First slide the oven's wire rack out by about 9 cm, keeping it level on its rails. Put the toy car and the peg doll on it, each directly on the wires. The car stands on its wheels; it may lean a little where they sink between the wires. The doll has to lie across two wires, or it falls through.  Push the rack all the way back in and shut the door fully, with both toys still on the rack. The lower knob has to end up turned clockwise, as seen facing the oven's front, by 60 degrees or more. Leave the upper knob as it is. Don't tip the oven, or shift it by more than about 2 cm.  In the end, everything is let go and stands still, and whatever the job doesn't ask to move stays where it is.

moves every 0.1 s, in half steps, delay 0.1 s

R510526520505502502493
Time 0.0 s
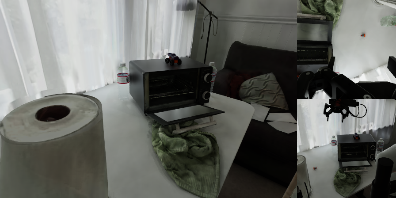C527 R517485354476597511415485450088e636429284

R521550541509504505493
R540590572516508509484
R558616595522510511490
R574630608527510513481
R580634612529510512489
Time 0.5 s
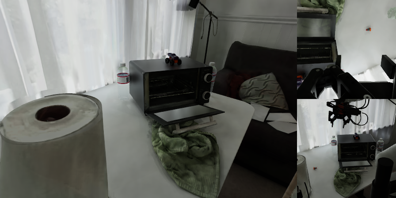C527 R521500366472594519413483454067e635430284

R583632609530510511481
R581632610530510511489
R578630609529510512480
R573634611529510512489
R564638612525508509479
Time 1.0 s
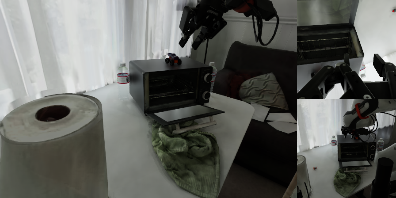C527 R534525386465586538411482458036e629428288

R554642614523508508488
R537642612517506504482
R520642615512504502492
R497638611506502500492
R475632609
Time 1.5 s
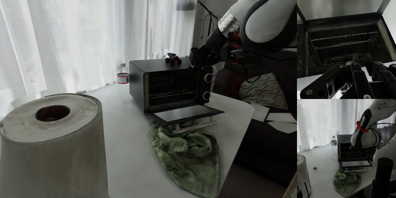C527 R543549404465579550409484461017e610424314

R453626609499500496500
R441622610495498493500
R442608601495498493500
R445594593498498494500
R462564567
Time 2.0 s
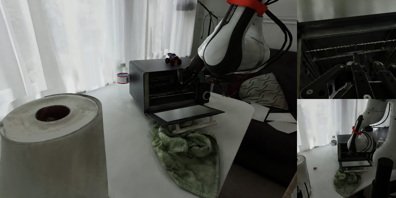C527 R536570420467582546409485462015e596433344

R476536542
R486514525
R493500516
R499494513
R501492513
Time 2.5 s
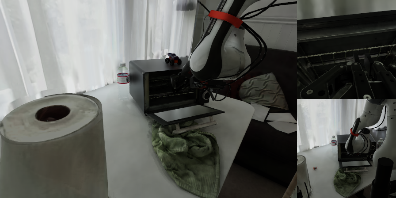C527 R533575424467582546409485462015e591439352

R501494508
R500496504
hold
hold
hold
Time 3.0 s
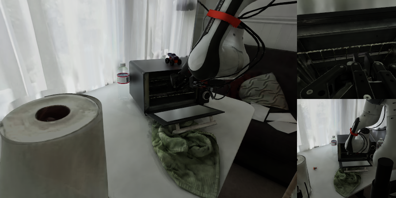C527 R533575425467582547409486461015e590439353

hold
R494518511
R487534520
R480550530
R476560536
R479548528
R484534519
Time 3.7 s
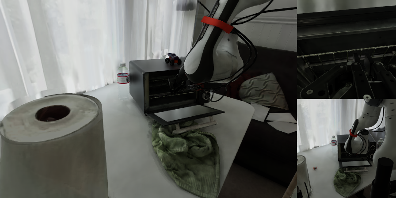C527 R531580429468582547409486462015e588443356

R489518511
R491508506
R505504481496498500500
R515504457492498497500
R527506433488498496500
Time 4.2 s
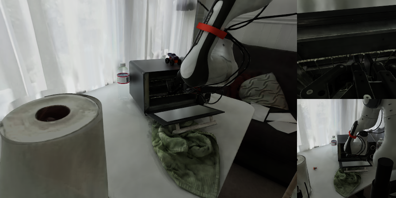C527 R530583429468582547409486462015e587445358

R535502415485496495500
R539496404483498494500
R541492399483498494500
R540488402481500495500
R541488404481500497500
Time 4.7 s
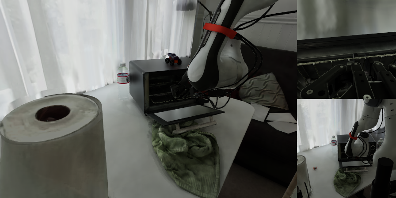C527 R535585417470586541409488460015e588442356

R531488427484500498500
R522488448489502500500
R517488467491502499500
R512490476492502501500
R511492478492502501500
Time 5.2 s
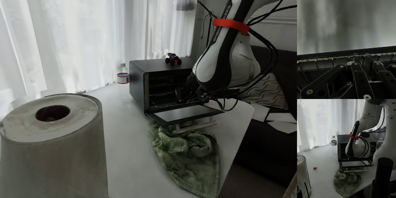C527 R538584411471588538409488460015e590439352

R510492481492502501500
R510494483494502500500
R507494486
R503496492
R500500496
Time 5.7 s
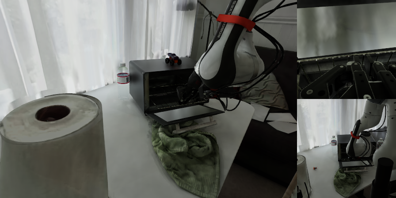C527 R540583408472589535409486462015e592437350

hold
R497502503
R497502503
R497502503
R497502503
R497502503
R497502503
R497502503
R497502503
R497502503
R497502503
R497502503
R497502503
R497504503
R498504501
hold
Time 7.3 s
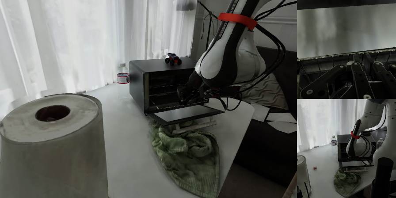C527 R539583408471589535409486462015e592437350

hold
hold
hold
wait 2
R502468495492496497500
R506438489482494492500
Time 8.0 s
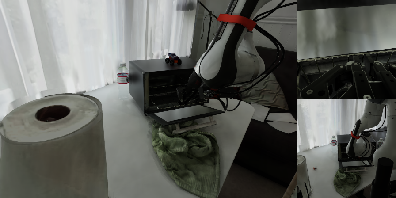C527 R539584408472590534409486462015e593435347

R512390487477492486505
R519348488476494484505
R528316484479496480515
R533302480481498480512
R532304498482500477522
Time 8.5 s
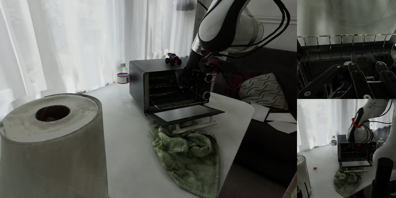C527 R538562407479596517410488459032e603427331

R528314521481500475513
R512350568484500476515
R497386611485500478505
R480430648485502480507
R467462669484502481500
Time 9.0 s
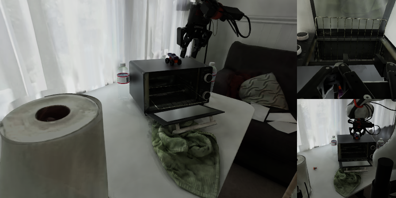C527 R539531417491599509410496458049e608424321

R459488672483502483505
R455502667483502485500
R458524637489502489500
R463538612493502492500
R476534570495502493500
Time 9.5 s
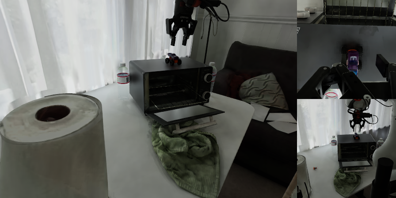C527 R532530442498600501410499457054e600431343

R488520539496502495500
R496504521
R502494510
R504492505
R506496504
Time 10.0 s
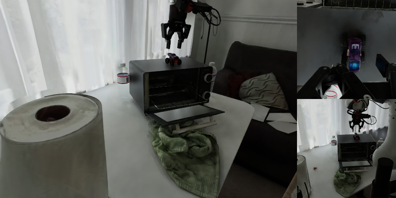C527 R530533447498600499410498457054e597436351

R503498503
hold
hold
hold
hold
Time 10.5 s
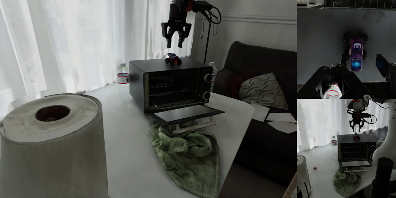C527 R531533447500600499409500458054e596436351

hold
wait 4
R506524498502502499500
R510548498502504499500
R509566496500504500493
R506576500503502501493
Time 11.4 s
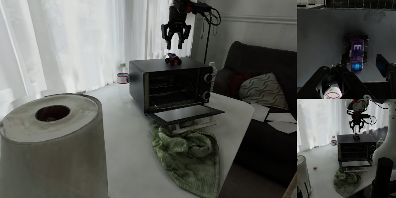C527 R531537447501600499409500459053e596437352

R507556501503502501495
R507532501
R507512501
R506502504
R506500504505500502460
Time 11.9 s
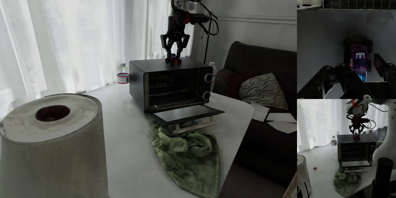C527 R531544447501600498408500460047e595439354

R507500501505500502460
R508502499503500503460
R509500496503500501467
R506498493501500502476
R504498494500500500476
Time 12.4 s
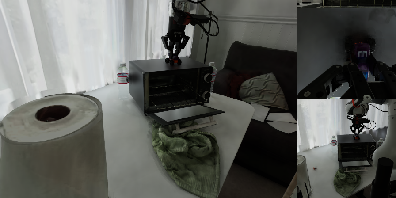C527 R532544448500600500408500460025e595438354

R502498495500500500476
R499498496
hold
hold
hold
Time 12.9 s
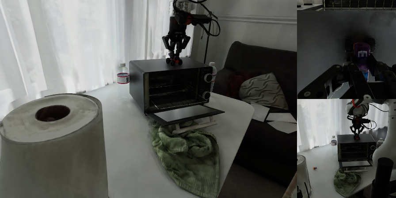C527 R532544447500600500408500460024e596437353

R498480501
R499460503
R498446501
R499438498
R499454496
R497472497
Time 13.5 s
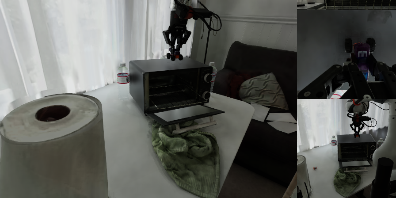C527 R532536447500600502408501460024e597436351

R497490497494500500490
R495498498494498500490
R496500500494498500490
R496500500494498500490
R494498502
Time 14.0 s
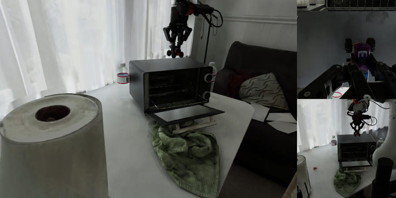C527 R533535446500600501408501460024e597435350

R493500505
R494502507
R496506506
R497506503
hold
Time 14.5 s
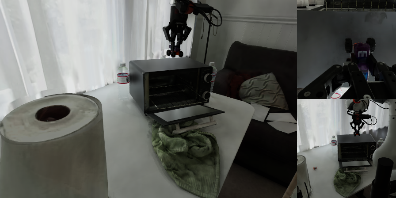C527 R532535447500600500409500460024e597436351

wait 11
R504498499
R504498499
R517498474501524502490
R532498446501546504490
R553498412504574505490
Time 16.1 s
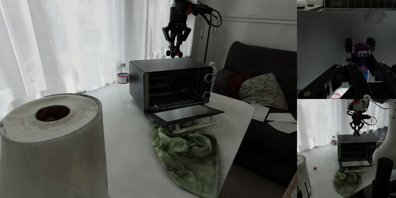C527 R532535445499600499406499467024e598434348

R567498387506594504490
R579496369507606506490
R583496359507610508490
R583506363509612507490
R579516369509614507490
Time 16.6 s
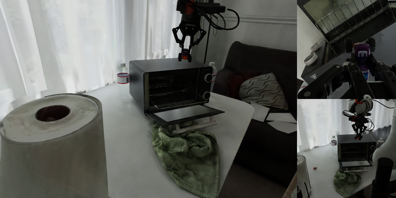C527 R543535425497600501404497528024e605427332

R563552399510612509490
R546584427510608509490
R526614464508596510490
R513632490507588508490
R504630511504568505490
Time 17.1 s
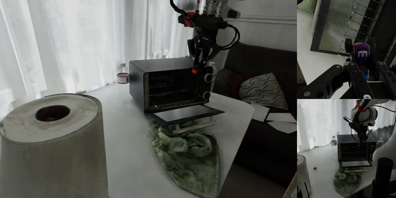C527 R552549411495600507441492580024e609424322

R496626523503552503490
R490612530503532503490
R487600531503518501490
R487580527503510501490
R486562525503506501490
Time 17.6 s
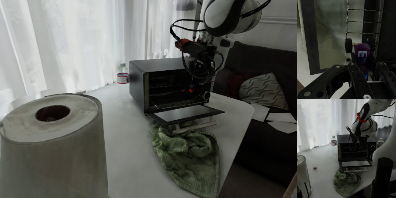C527 R552569413496600508460491591024e604427334

R488538524
R492522523
R493510520
R495506519
R494504517
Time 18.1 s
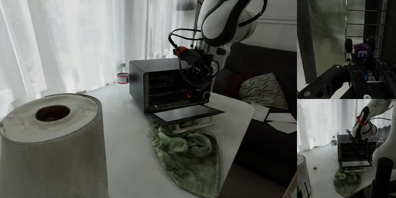C527 R551573414496600508460491591024e602429340

R496506517
R496506512
R497506508
R497504503
R496502501
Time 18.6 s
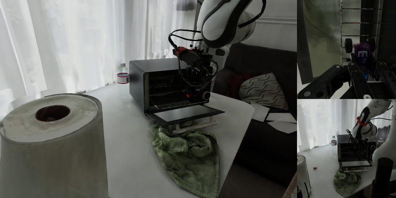C527 R551574416496599509461490592024e602430341

hold
hold
hold
hold
hold
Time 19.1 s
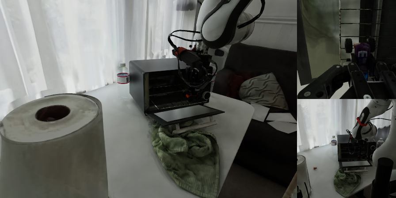C527 R551574416496599509461490592024e602430341

hold
hold
R501498497500500500516
R501498497500500500516
R501498497500500500516
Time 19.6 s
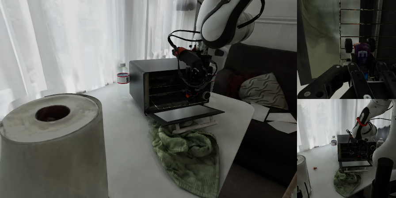C527 R551574416496599509461490592032e602430341

R501498497500500500508
hold
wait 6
R505468491
R509438484
R484426459499498498500
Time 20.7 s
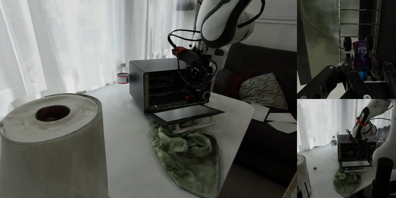C527 R551572417496599510462489592040e602429339

R457424435500494494500
R414444410498492490500
R386466393499492487500
R369488395498492486500
R361500405500492483500
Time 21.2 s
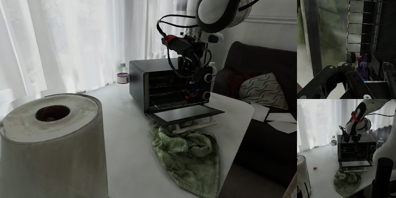C527 R535561401500599511457490590040e601426330

R356512420498492484500
R348524432498492484500
R339538444497494486500
R334550451497494486500
R331558454496494484500
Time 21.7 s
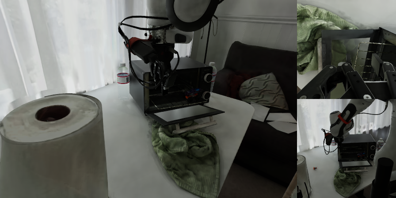C527 R509562385507599514451492587040e591431333

R327562455496494484500
R324564454496496484500
R322566453496496484500
R322568455497496486500
R322570455497496486500
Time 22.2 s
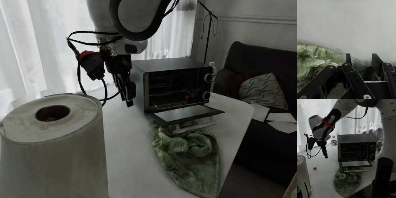C527 R479569373515598514447496585040e571444340

R341582465497496486500
R360594474497498488500
R394604489499500492500
R422610499498500494500
R451584507
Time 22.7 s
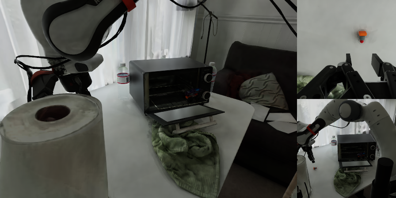C527 R457581365519597514444498583040e553463341

R472554511
R486528512
R491514510
R494510507
R497514503
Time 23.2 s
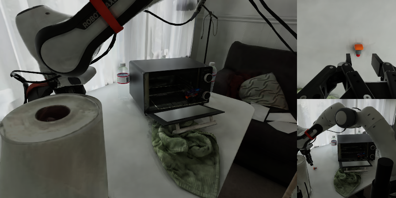C527 R454586366519597514445499584040e549471341

R498516501
R498516501
R498510501
hold
hold
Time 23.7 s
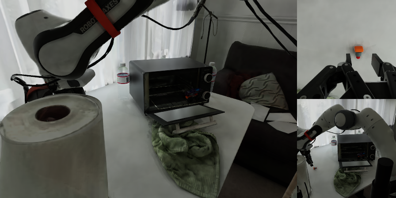C527 R453589367520597513445500584040e548474341

R502494499
R502496499
R504496499
R504496499
R504496499
R504496499
R504496499
R504496499
R504496499
R504496499
R504498499
R504498499
R504500499
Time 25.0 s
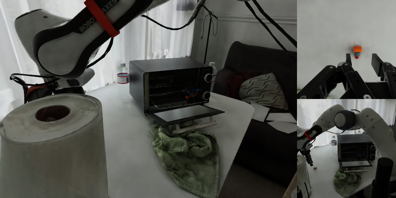C527 R453588367520597513445500583040e548474341

R504500499
R504500499
hold
hold
hold
hold
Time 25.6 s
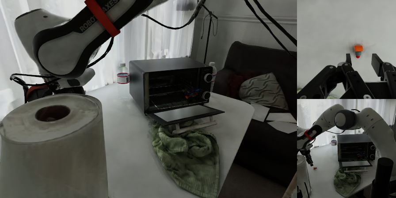C527 R454588366521597513445500583040e548474341

hold
R502522506
R506542510
R509558516
R505570517
R500572515499500503493
R498570512499500503493
R493552509
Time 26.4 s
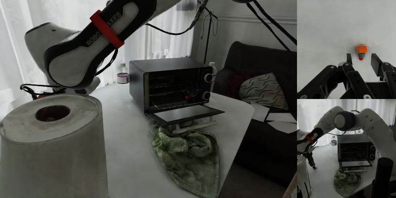C527 R458597368522597513445501583033e547476342

R488536507
R483522507
R481514506
R481514506
R481514506
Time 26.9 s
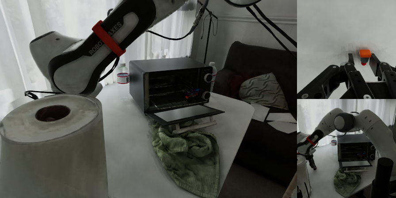C527 R458600369522597513445502583033e547478343

R483514507501498504467
R487512505501500504467
R491508504501500502471
R494504502501500502481
R498502501500500500487
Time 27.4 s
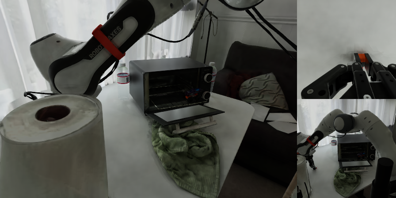C527 R456601370520597513445500583013e546479343

R499502498500500500487
R501502497500500500487
R503502497
R503502497
R503502497
hold
R497476493
R492450490
R488428487
R488408487
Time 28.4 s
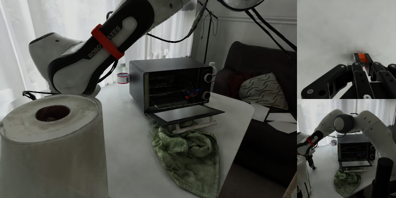C527 R454599369519597514444499583013e546479342

R496420491e506460476
R505440491e504466479
R510462494
R516474496498500494490
R516478498498500494490
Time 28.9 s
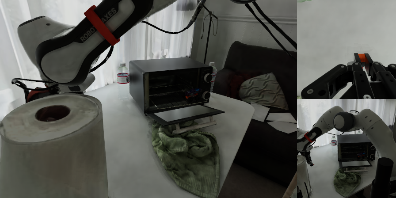C527 R451592368518597514444498583013e547475341

R516478498498500494490
R512478497
R507482497
R506490498
R506498498
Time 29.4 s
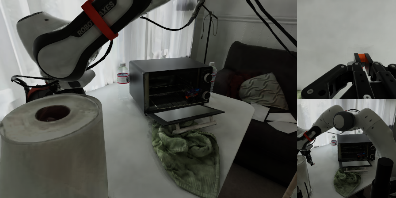C527 R453589368520597514444500583013e547474340

R506504500
R504504500
hold
hold
hold
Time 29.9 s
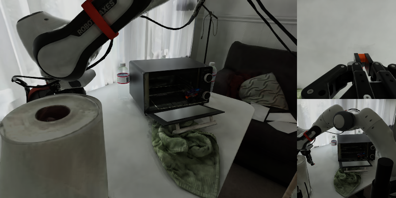C527 R454589368521597514444500583013e548472340

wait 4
R525484509501504502490
R553466520501508504490
R597440537502512506490
R631418547503516507490
R655416554504518509490
R667422551506518509490
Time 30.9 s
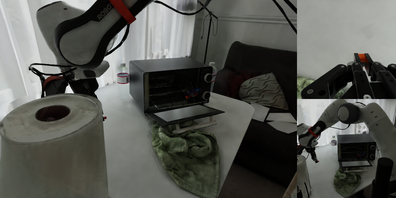C527 R467581376519597513448498586013e557460341

R670442548506516509490e612374474
R664460544505516507490e604396469
R658474544503512507490
R650480545503510507490
R645484549503508507490
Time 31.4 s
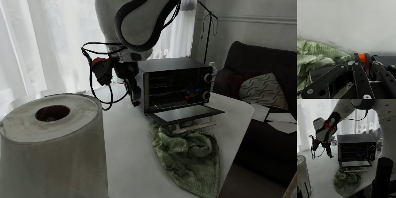C527 R497573388518597515458494590013e575441340

R640484554503508507490
R616496553503504507490
R594508553502502506490
R562524546
R537538543
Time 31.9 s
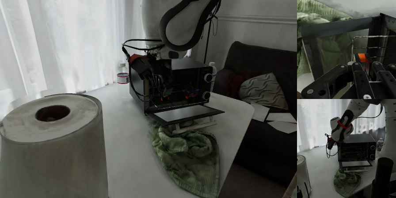C527 R522574398516598514464493593013e585434339

R512540534503494503490
R493540526503494501490
R484530519503494501490
R479522517503494501490
R479512517503494501490
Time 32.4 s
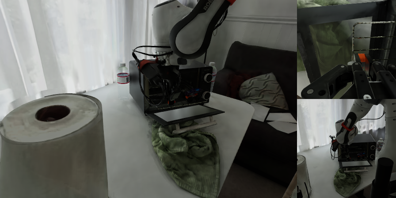C527 R526579400515598513464493593013e586435341

R479508517504494500490
R480506519504494500490
R480506519504494500490
R481508516
R484508513
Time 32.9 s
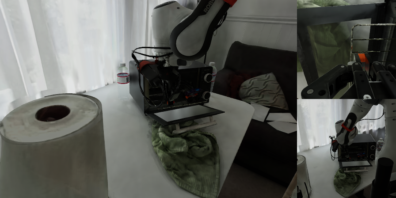C527 R525580401514598515461492592013e585436342

R489506509
R493504503
R497504499
R503504497
R502502495
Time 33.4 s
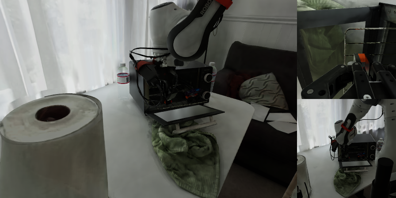C527 R523580403514598516461491592013e584437343

R502502495
R502502495
R502500495
R502500495497502499518
R502500495497500499518
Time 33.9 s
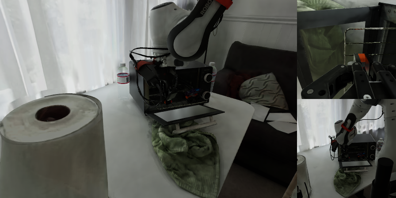C527 R523580403514598516461491592013e584437343

R502500495497500499518
R503498497499500498508
R506498498
R506498498
R504498499
R504498499
R504498499
R504498499
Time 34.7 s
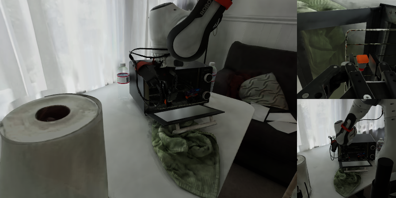C527 R523580403514598515461491592031e584437343

R504498499
R503474490
R501450482500498500500
R506438476497480499500
R510428472497460499500
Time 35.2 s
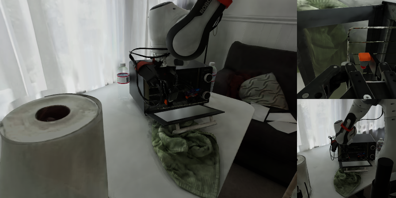C527 R523578401516598515460493591031e585435341

R525432466496434495489
R540440465493416494489
R549450467493404492485
R553458472493398492493
R553468481495394493490
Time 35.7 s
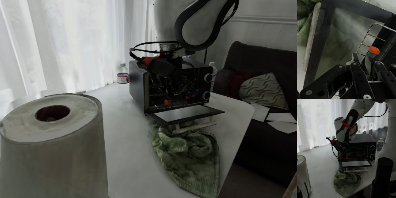C527 R529571396515598516422502563013e592430335

R551478488496392495495
R551492497496390495493
R551502503496390495500
R550514512496392495494
R549520519496394495500
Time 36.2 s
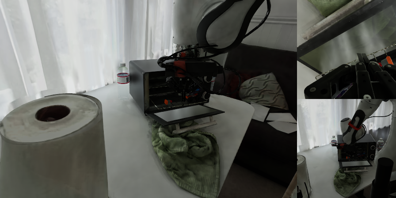C527 R539573394511598517401511501004e597428332

R538534524499414496500
R523546525500432500500
R505558524501456502500
R491568521501472504500
R486550519501484504499
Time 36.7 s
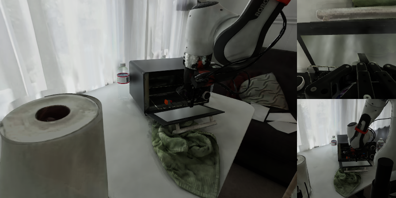C527 R546582396508598518408514464002e597429337

R480528519502490506499
R475508519503494507499
R476496516505494507499
R478492515505496507499
R482492514505496507499
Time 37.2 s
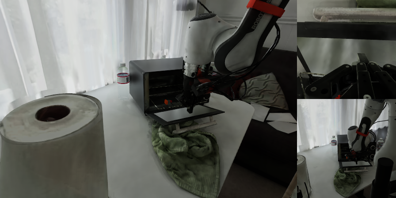C527 R546586397507598518409514461002e594432342

R485494510504496505499
R491496506
R494498500
R497500499
hold
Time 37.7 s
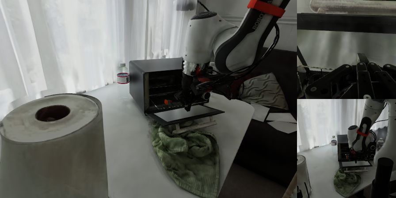C527 R544585399505598519409513460002e594432342

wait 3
R496502506
R494504513
R490506519
R490508523
R488510529501500502499
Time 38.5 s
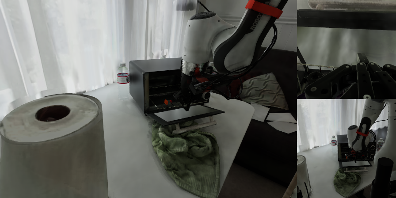C527 R542586401505598520409512460002e593433343

R487510533503500503499
R483508543509498505499
R479504554514498507499
R473500562518498508499
R467498567523498508499
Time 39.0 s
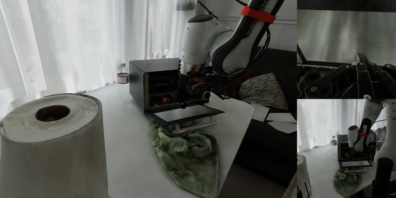C527 R540586408501597526409512460002e590435346

R464496571523498510499
R462496571524498512499
R466498565516498509499
R470500559510500504499
R473502550
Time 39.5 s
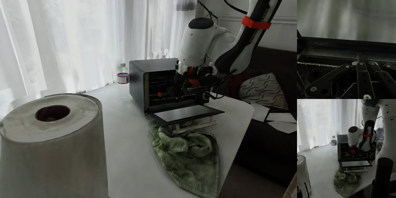C527 R535585420496592538409512460002e585439348

R476502542
R483502528
R490502517
R496500510
R495498509
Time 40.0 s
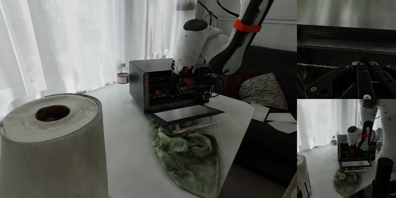C527 R533586424495592540409513461002e583441350

R495496509
R495496509
R497496508
R497494508
R497494508
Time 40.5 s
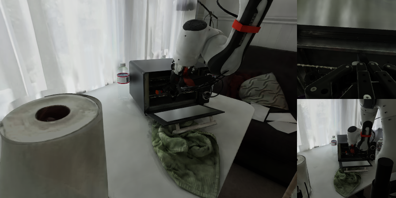C527 R532586424495592539409512460002e583441350

R497494508
R497494508
R497494508
R509484479
R519474451
R518462405
R516452358
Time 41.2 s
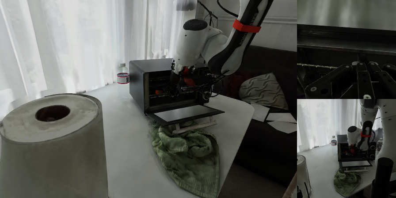C527 R532585422494592539410512459002e585439348

R514448320503502501499
R515444302
R515442296503504501499
R517442297505506502499
R516456304505506502499
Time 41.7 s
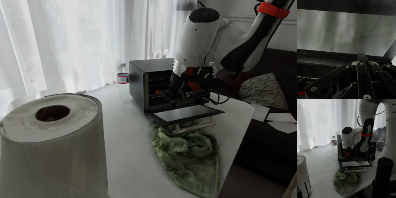C527 R527578391492592539410510458002e590431335

R517470312505506502499
R510508338504506500499
R503542363503506501499
R501568422502506499499
R498584475
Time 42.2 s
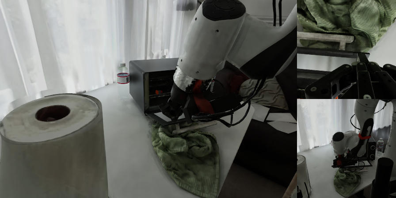C527 R524578363491591540410510458002e593428325

R499588518
R496588538
R499568530
R503546518
R505528502
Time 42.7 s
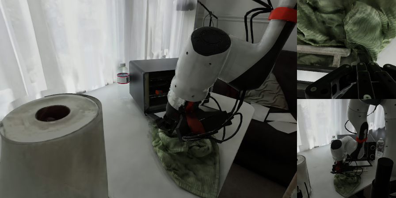C527 R522590367493590542409512459002e582433330

R509514494
R511508491
R513506490
R514506492
R514506492
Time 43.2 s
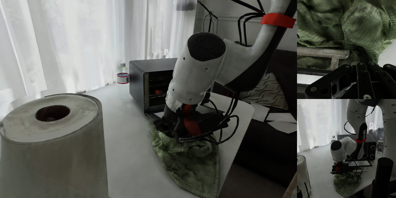C527 R522591368492591541409511459002e580434331

R511504491
R506500493
R502498495
hold
hold
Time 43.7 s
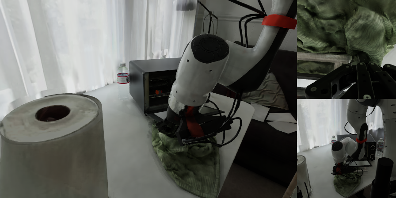C527 R523592366493591541409511460002e580435331

R499496503
R499496503
R499496503
hold
hold
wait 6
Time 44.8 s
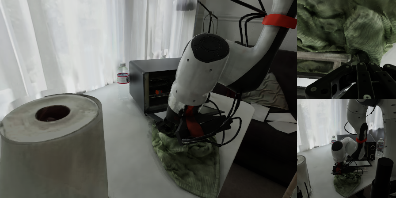C527 R523591367492591541409510460002e580434331

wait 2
R499494507
R493488516
R492474523
R491462525
R490448528499498503499
R490436528
R485418543
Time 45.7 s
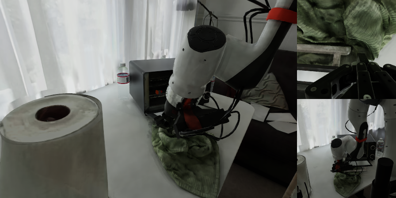C527 R522587368493591540409510460002e584432330

R479402554500498506499
R473392567501498508499
R469388577501498508499
R466394587501498508499
R466402591503498507499
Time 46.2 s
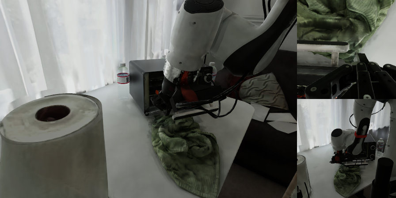C527 R518571376491592538408507461002e593428327

R462416597502498506499
R459428601
R457442603
R456454606
R457468601
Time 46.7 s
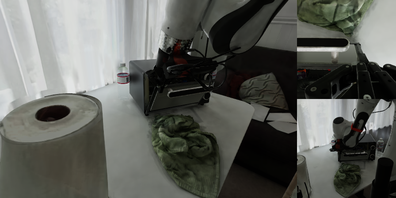C527 R512558390487592538408504460002e598426326

R457482597
R460496587
R463504580
R464510572
R467512567
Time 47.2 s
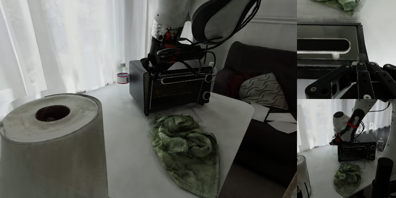C527 R507554402487591539408504460002e595428329

R474514554
R482514540
R487514527
R489514522
R490512519
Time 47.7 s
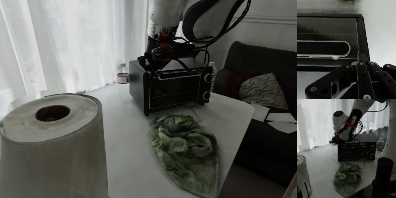C527 R505554407487591539408504460002e592429331

R492512518
R491512516
R493510509
R495506504
R496502501
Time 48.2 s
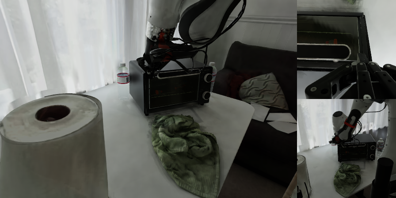C527 R504556409488591539409505460002e591430333

R499498503
R500496504
R500496504
R511488474
R523480444
R543472409502500499499
R567464378
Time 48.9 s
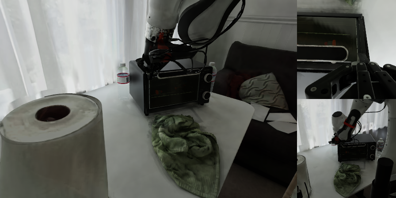C527 R504556406488592538409505459002e592429331

R615472404511500491514
R656482444520500485510
R686496490527500481517
R697508518528500478508
R697516533530498477519
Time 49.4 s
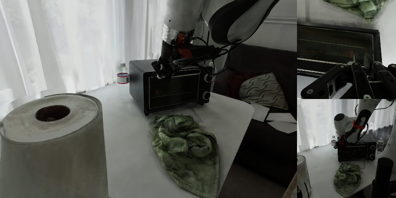C527 R526554401498587549411521459022e603425325

R689520536529498475511
R675534539527496472520
R662548543526494468511
R637574551523490461521
R618600558518488454512
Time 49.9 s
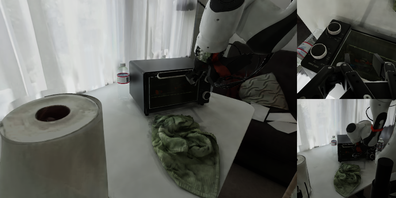C527 R560560415515574565421549463045e605426327

R590616563513488456519
R569622569510488459509
R542608573507492475507
R527594573504494488500
R517576564
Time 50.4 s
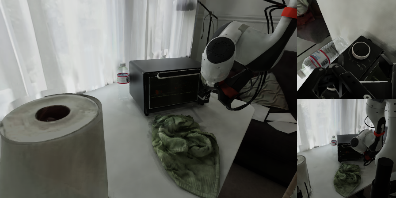C527 R574578429529564571438569463063e593433342

R515562559
R509542533
R502528510499498507500
R497518493497498508500
R496510484497498508500
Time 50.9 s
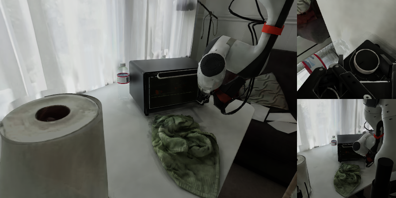C527 R576585438531562572440572465063e587440352

R497506482497498508500
R497506482497498508500
R500504483496498506500
R505500485
R504498488
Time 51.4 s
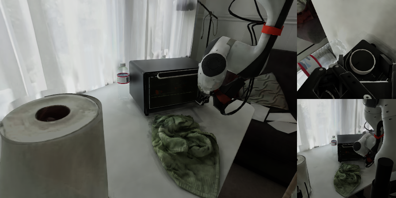C527 R576587437528564571438569463063e587441352

R501494491
R498492494
R497490497
R499490498
R502492499
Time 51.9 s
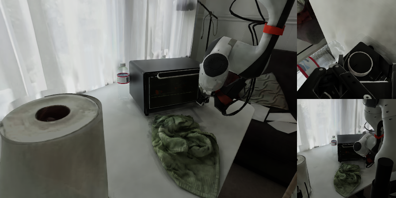C527 R576587436528564571438568462063e587440352

R503496501
hold
hold
hold
hold
R501502502499500498460
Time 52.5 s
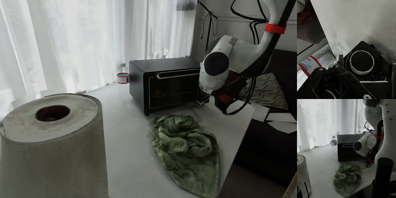C527 R576586436528564572437568463063e587440351

R501502502499500498460
R501502502499500498460
R501502502499500498460
R503500503501500497460
R503500503501500497460
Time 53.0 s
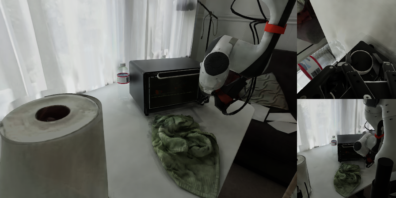C527 R576586435527564571437568462041e588439351

R503500503501500497460
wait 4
R503502501494502513490
R503504501489504526490
R502506499482506542490
R500506500478508552490
R500506500475508555490
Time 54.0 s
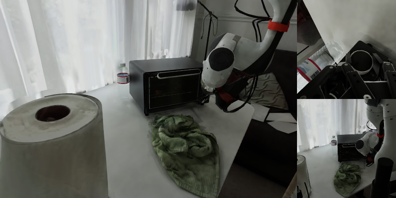C527 R575586435519571568428557460041e591439352

R500506500475508555490
R500506500474508554490
R500506500474508554490
R499506498473510552490
R499504498472510552490
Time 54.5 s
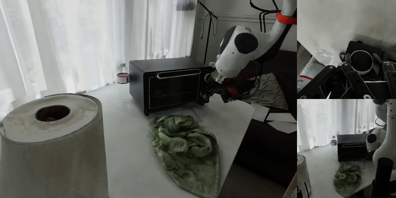C527 R575586435495582557413525457041e602438356

R499504498472510552490e635526558
R499504498472510552490e680542561
R497504499470510553490e715562558
R497504499467510558490e735586554
R497504499465510564490e743608547
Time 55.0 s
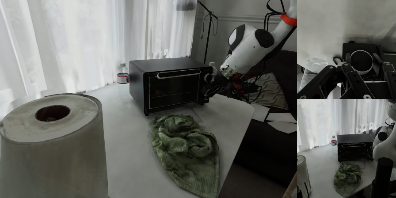C527 R575586435476585548409497459041e624444363

R497504499465510568490e737630536
R497504497467510567490
R497502499469510562490
R497504499477508546490
R497504499484504530490
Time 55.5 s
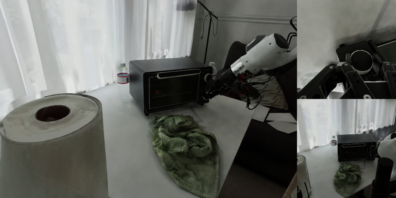C527 R574586435450579536414461467041e654459368

R497504499490502517490
R499504498493502509490
R499504498496502506490
R499504498496502506490
R500504500496502506490
R500504500496502506490
R500504500496502506522
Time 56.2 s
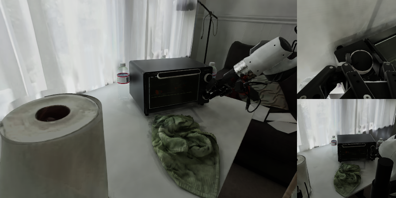C527 R574586435447577535416456469041e661465368

R499504498496502506522
R499504498496502506522
R500504500495502504513
R501500502495502504500
hold
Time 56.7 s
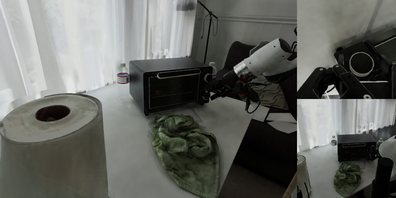C527 R574587435446577534416455469061e661466368

R500496500
R501496497
R501496497
hold
hold
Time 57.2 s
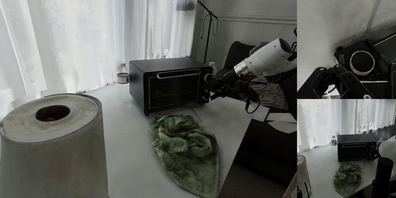C527 R574587435445576533417452471061e662466368

hold
R514484486
R528468474
R544448454501500497513
R556434436503500497513
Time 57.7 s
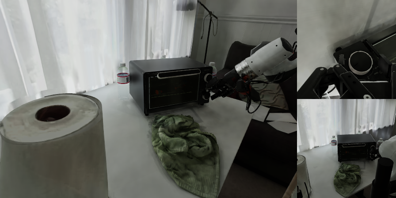C527 R575584433443576532418451471064e663465365

R558434425504500494524
R556440419503500492514
R539462437503500492513
R521478457505498491500
R509490475505496491500
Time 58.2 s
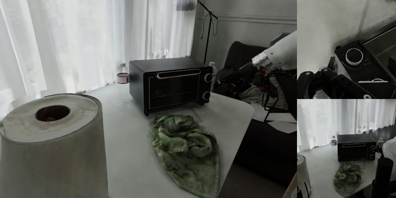C527 R584575423443575533418450473088e668458354

R501494487505496491500
R501496491506496493500
R504496494506498493500
R505498496506498493500
R506498500504500494500
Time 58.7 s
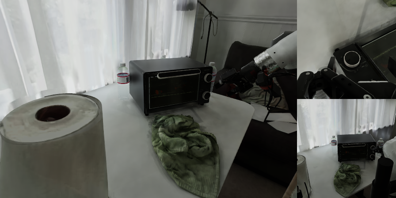C527 R583574421444576532418452470088e668456353

R506498500
R503498503
hold
hold
R496500501
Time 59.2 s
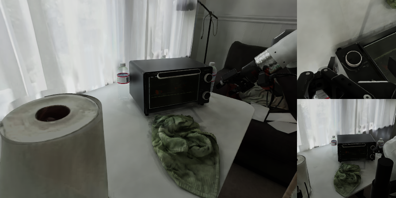C527 R584574421446577533416455469088e667454352

R496500501
R496500501
R496500501
R496500501
R496500501
R496500501
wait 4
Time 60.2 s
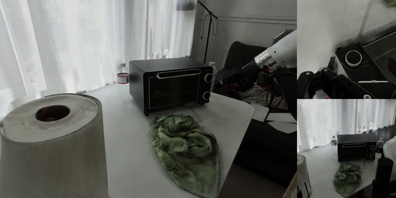C527 R584574421446577534416454470088e667454352

hold
hold
hold
hold
hold
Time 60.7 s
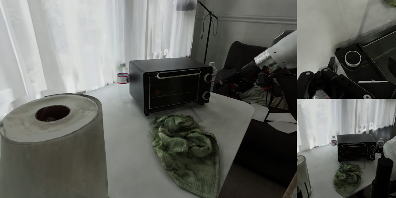C527 R584574421445577533417453470088e667454352

hold
hold
hold
hold
hold
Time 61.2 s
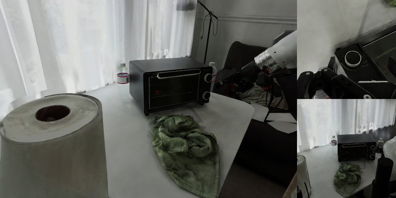C527 R584574421445577534417453470088e667454352

done
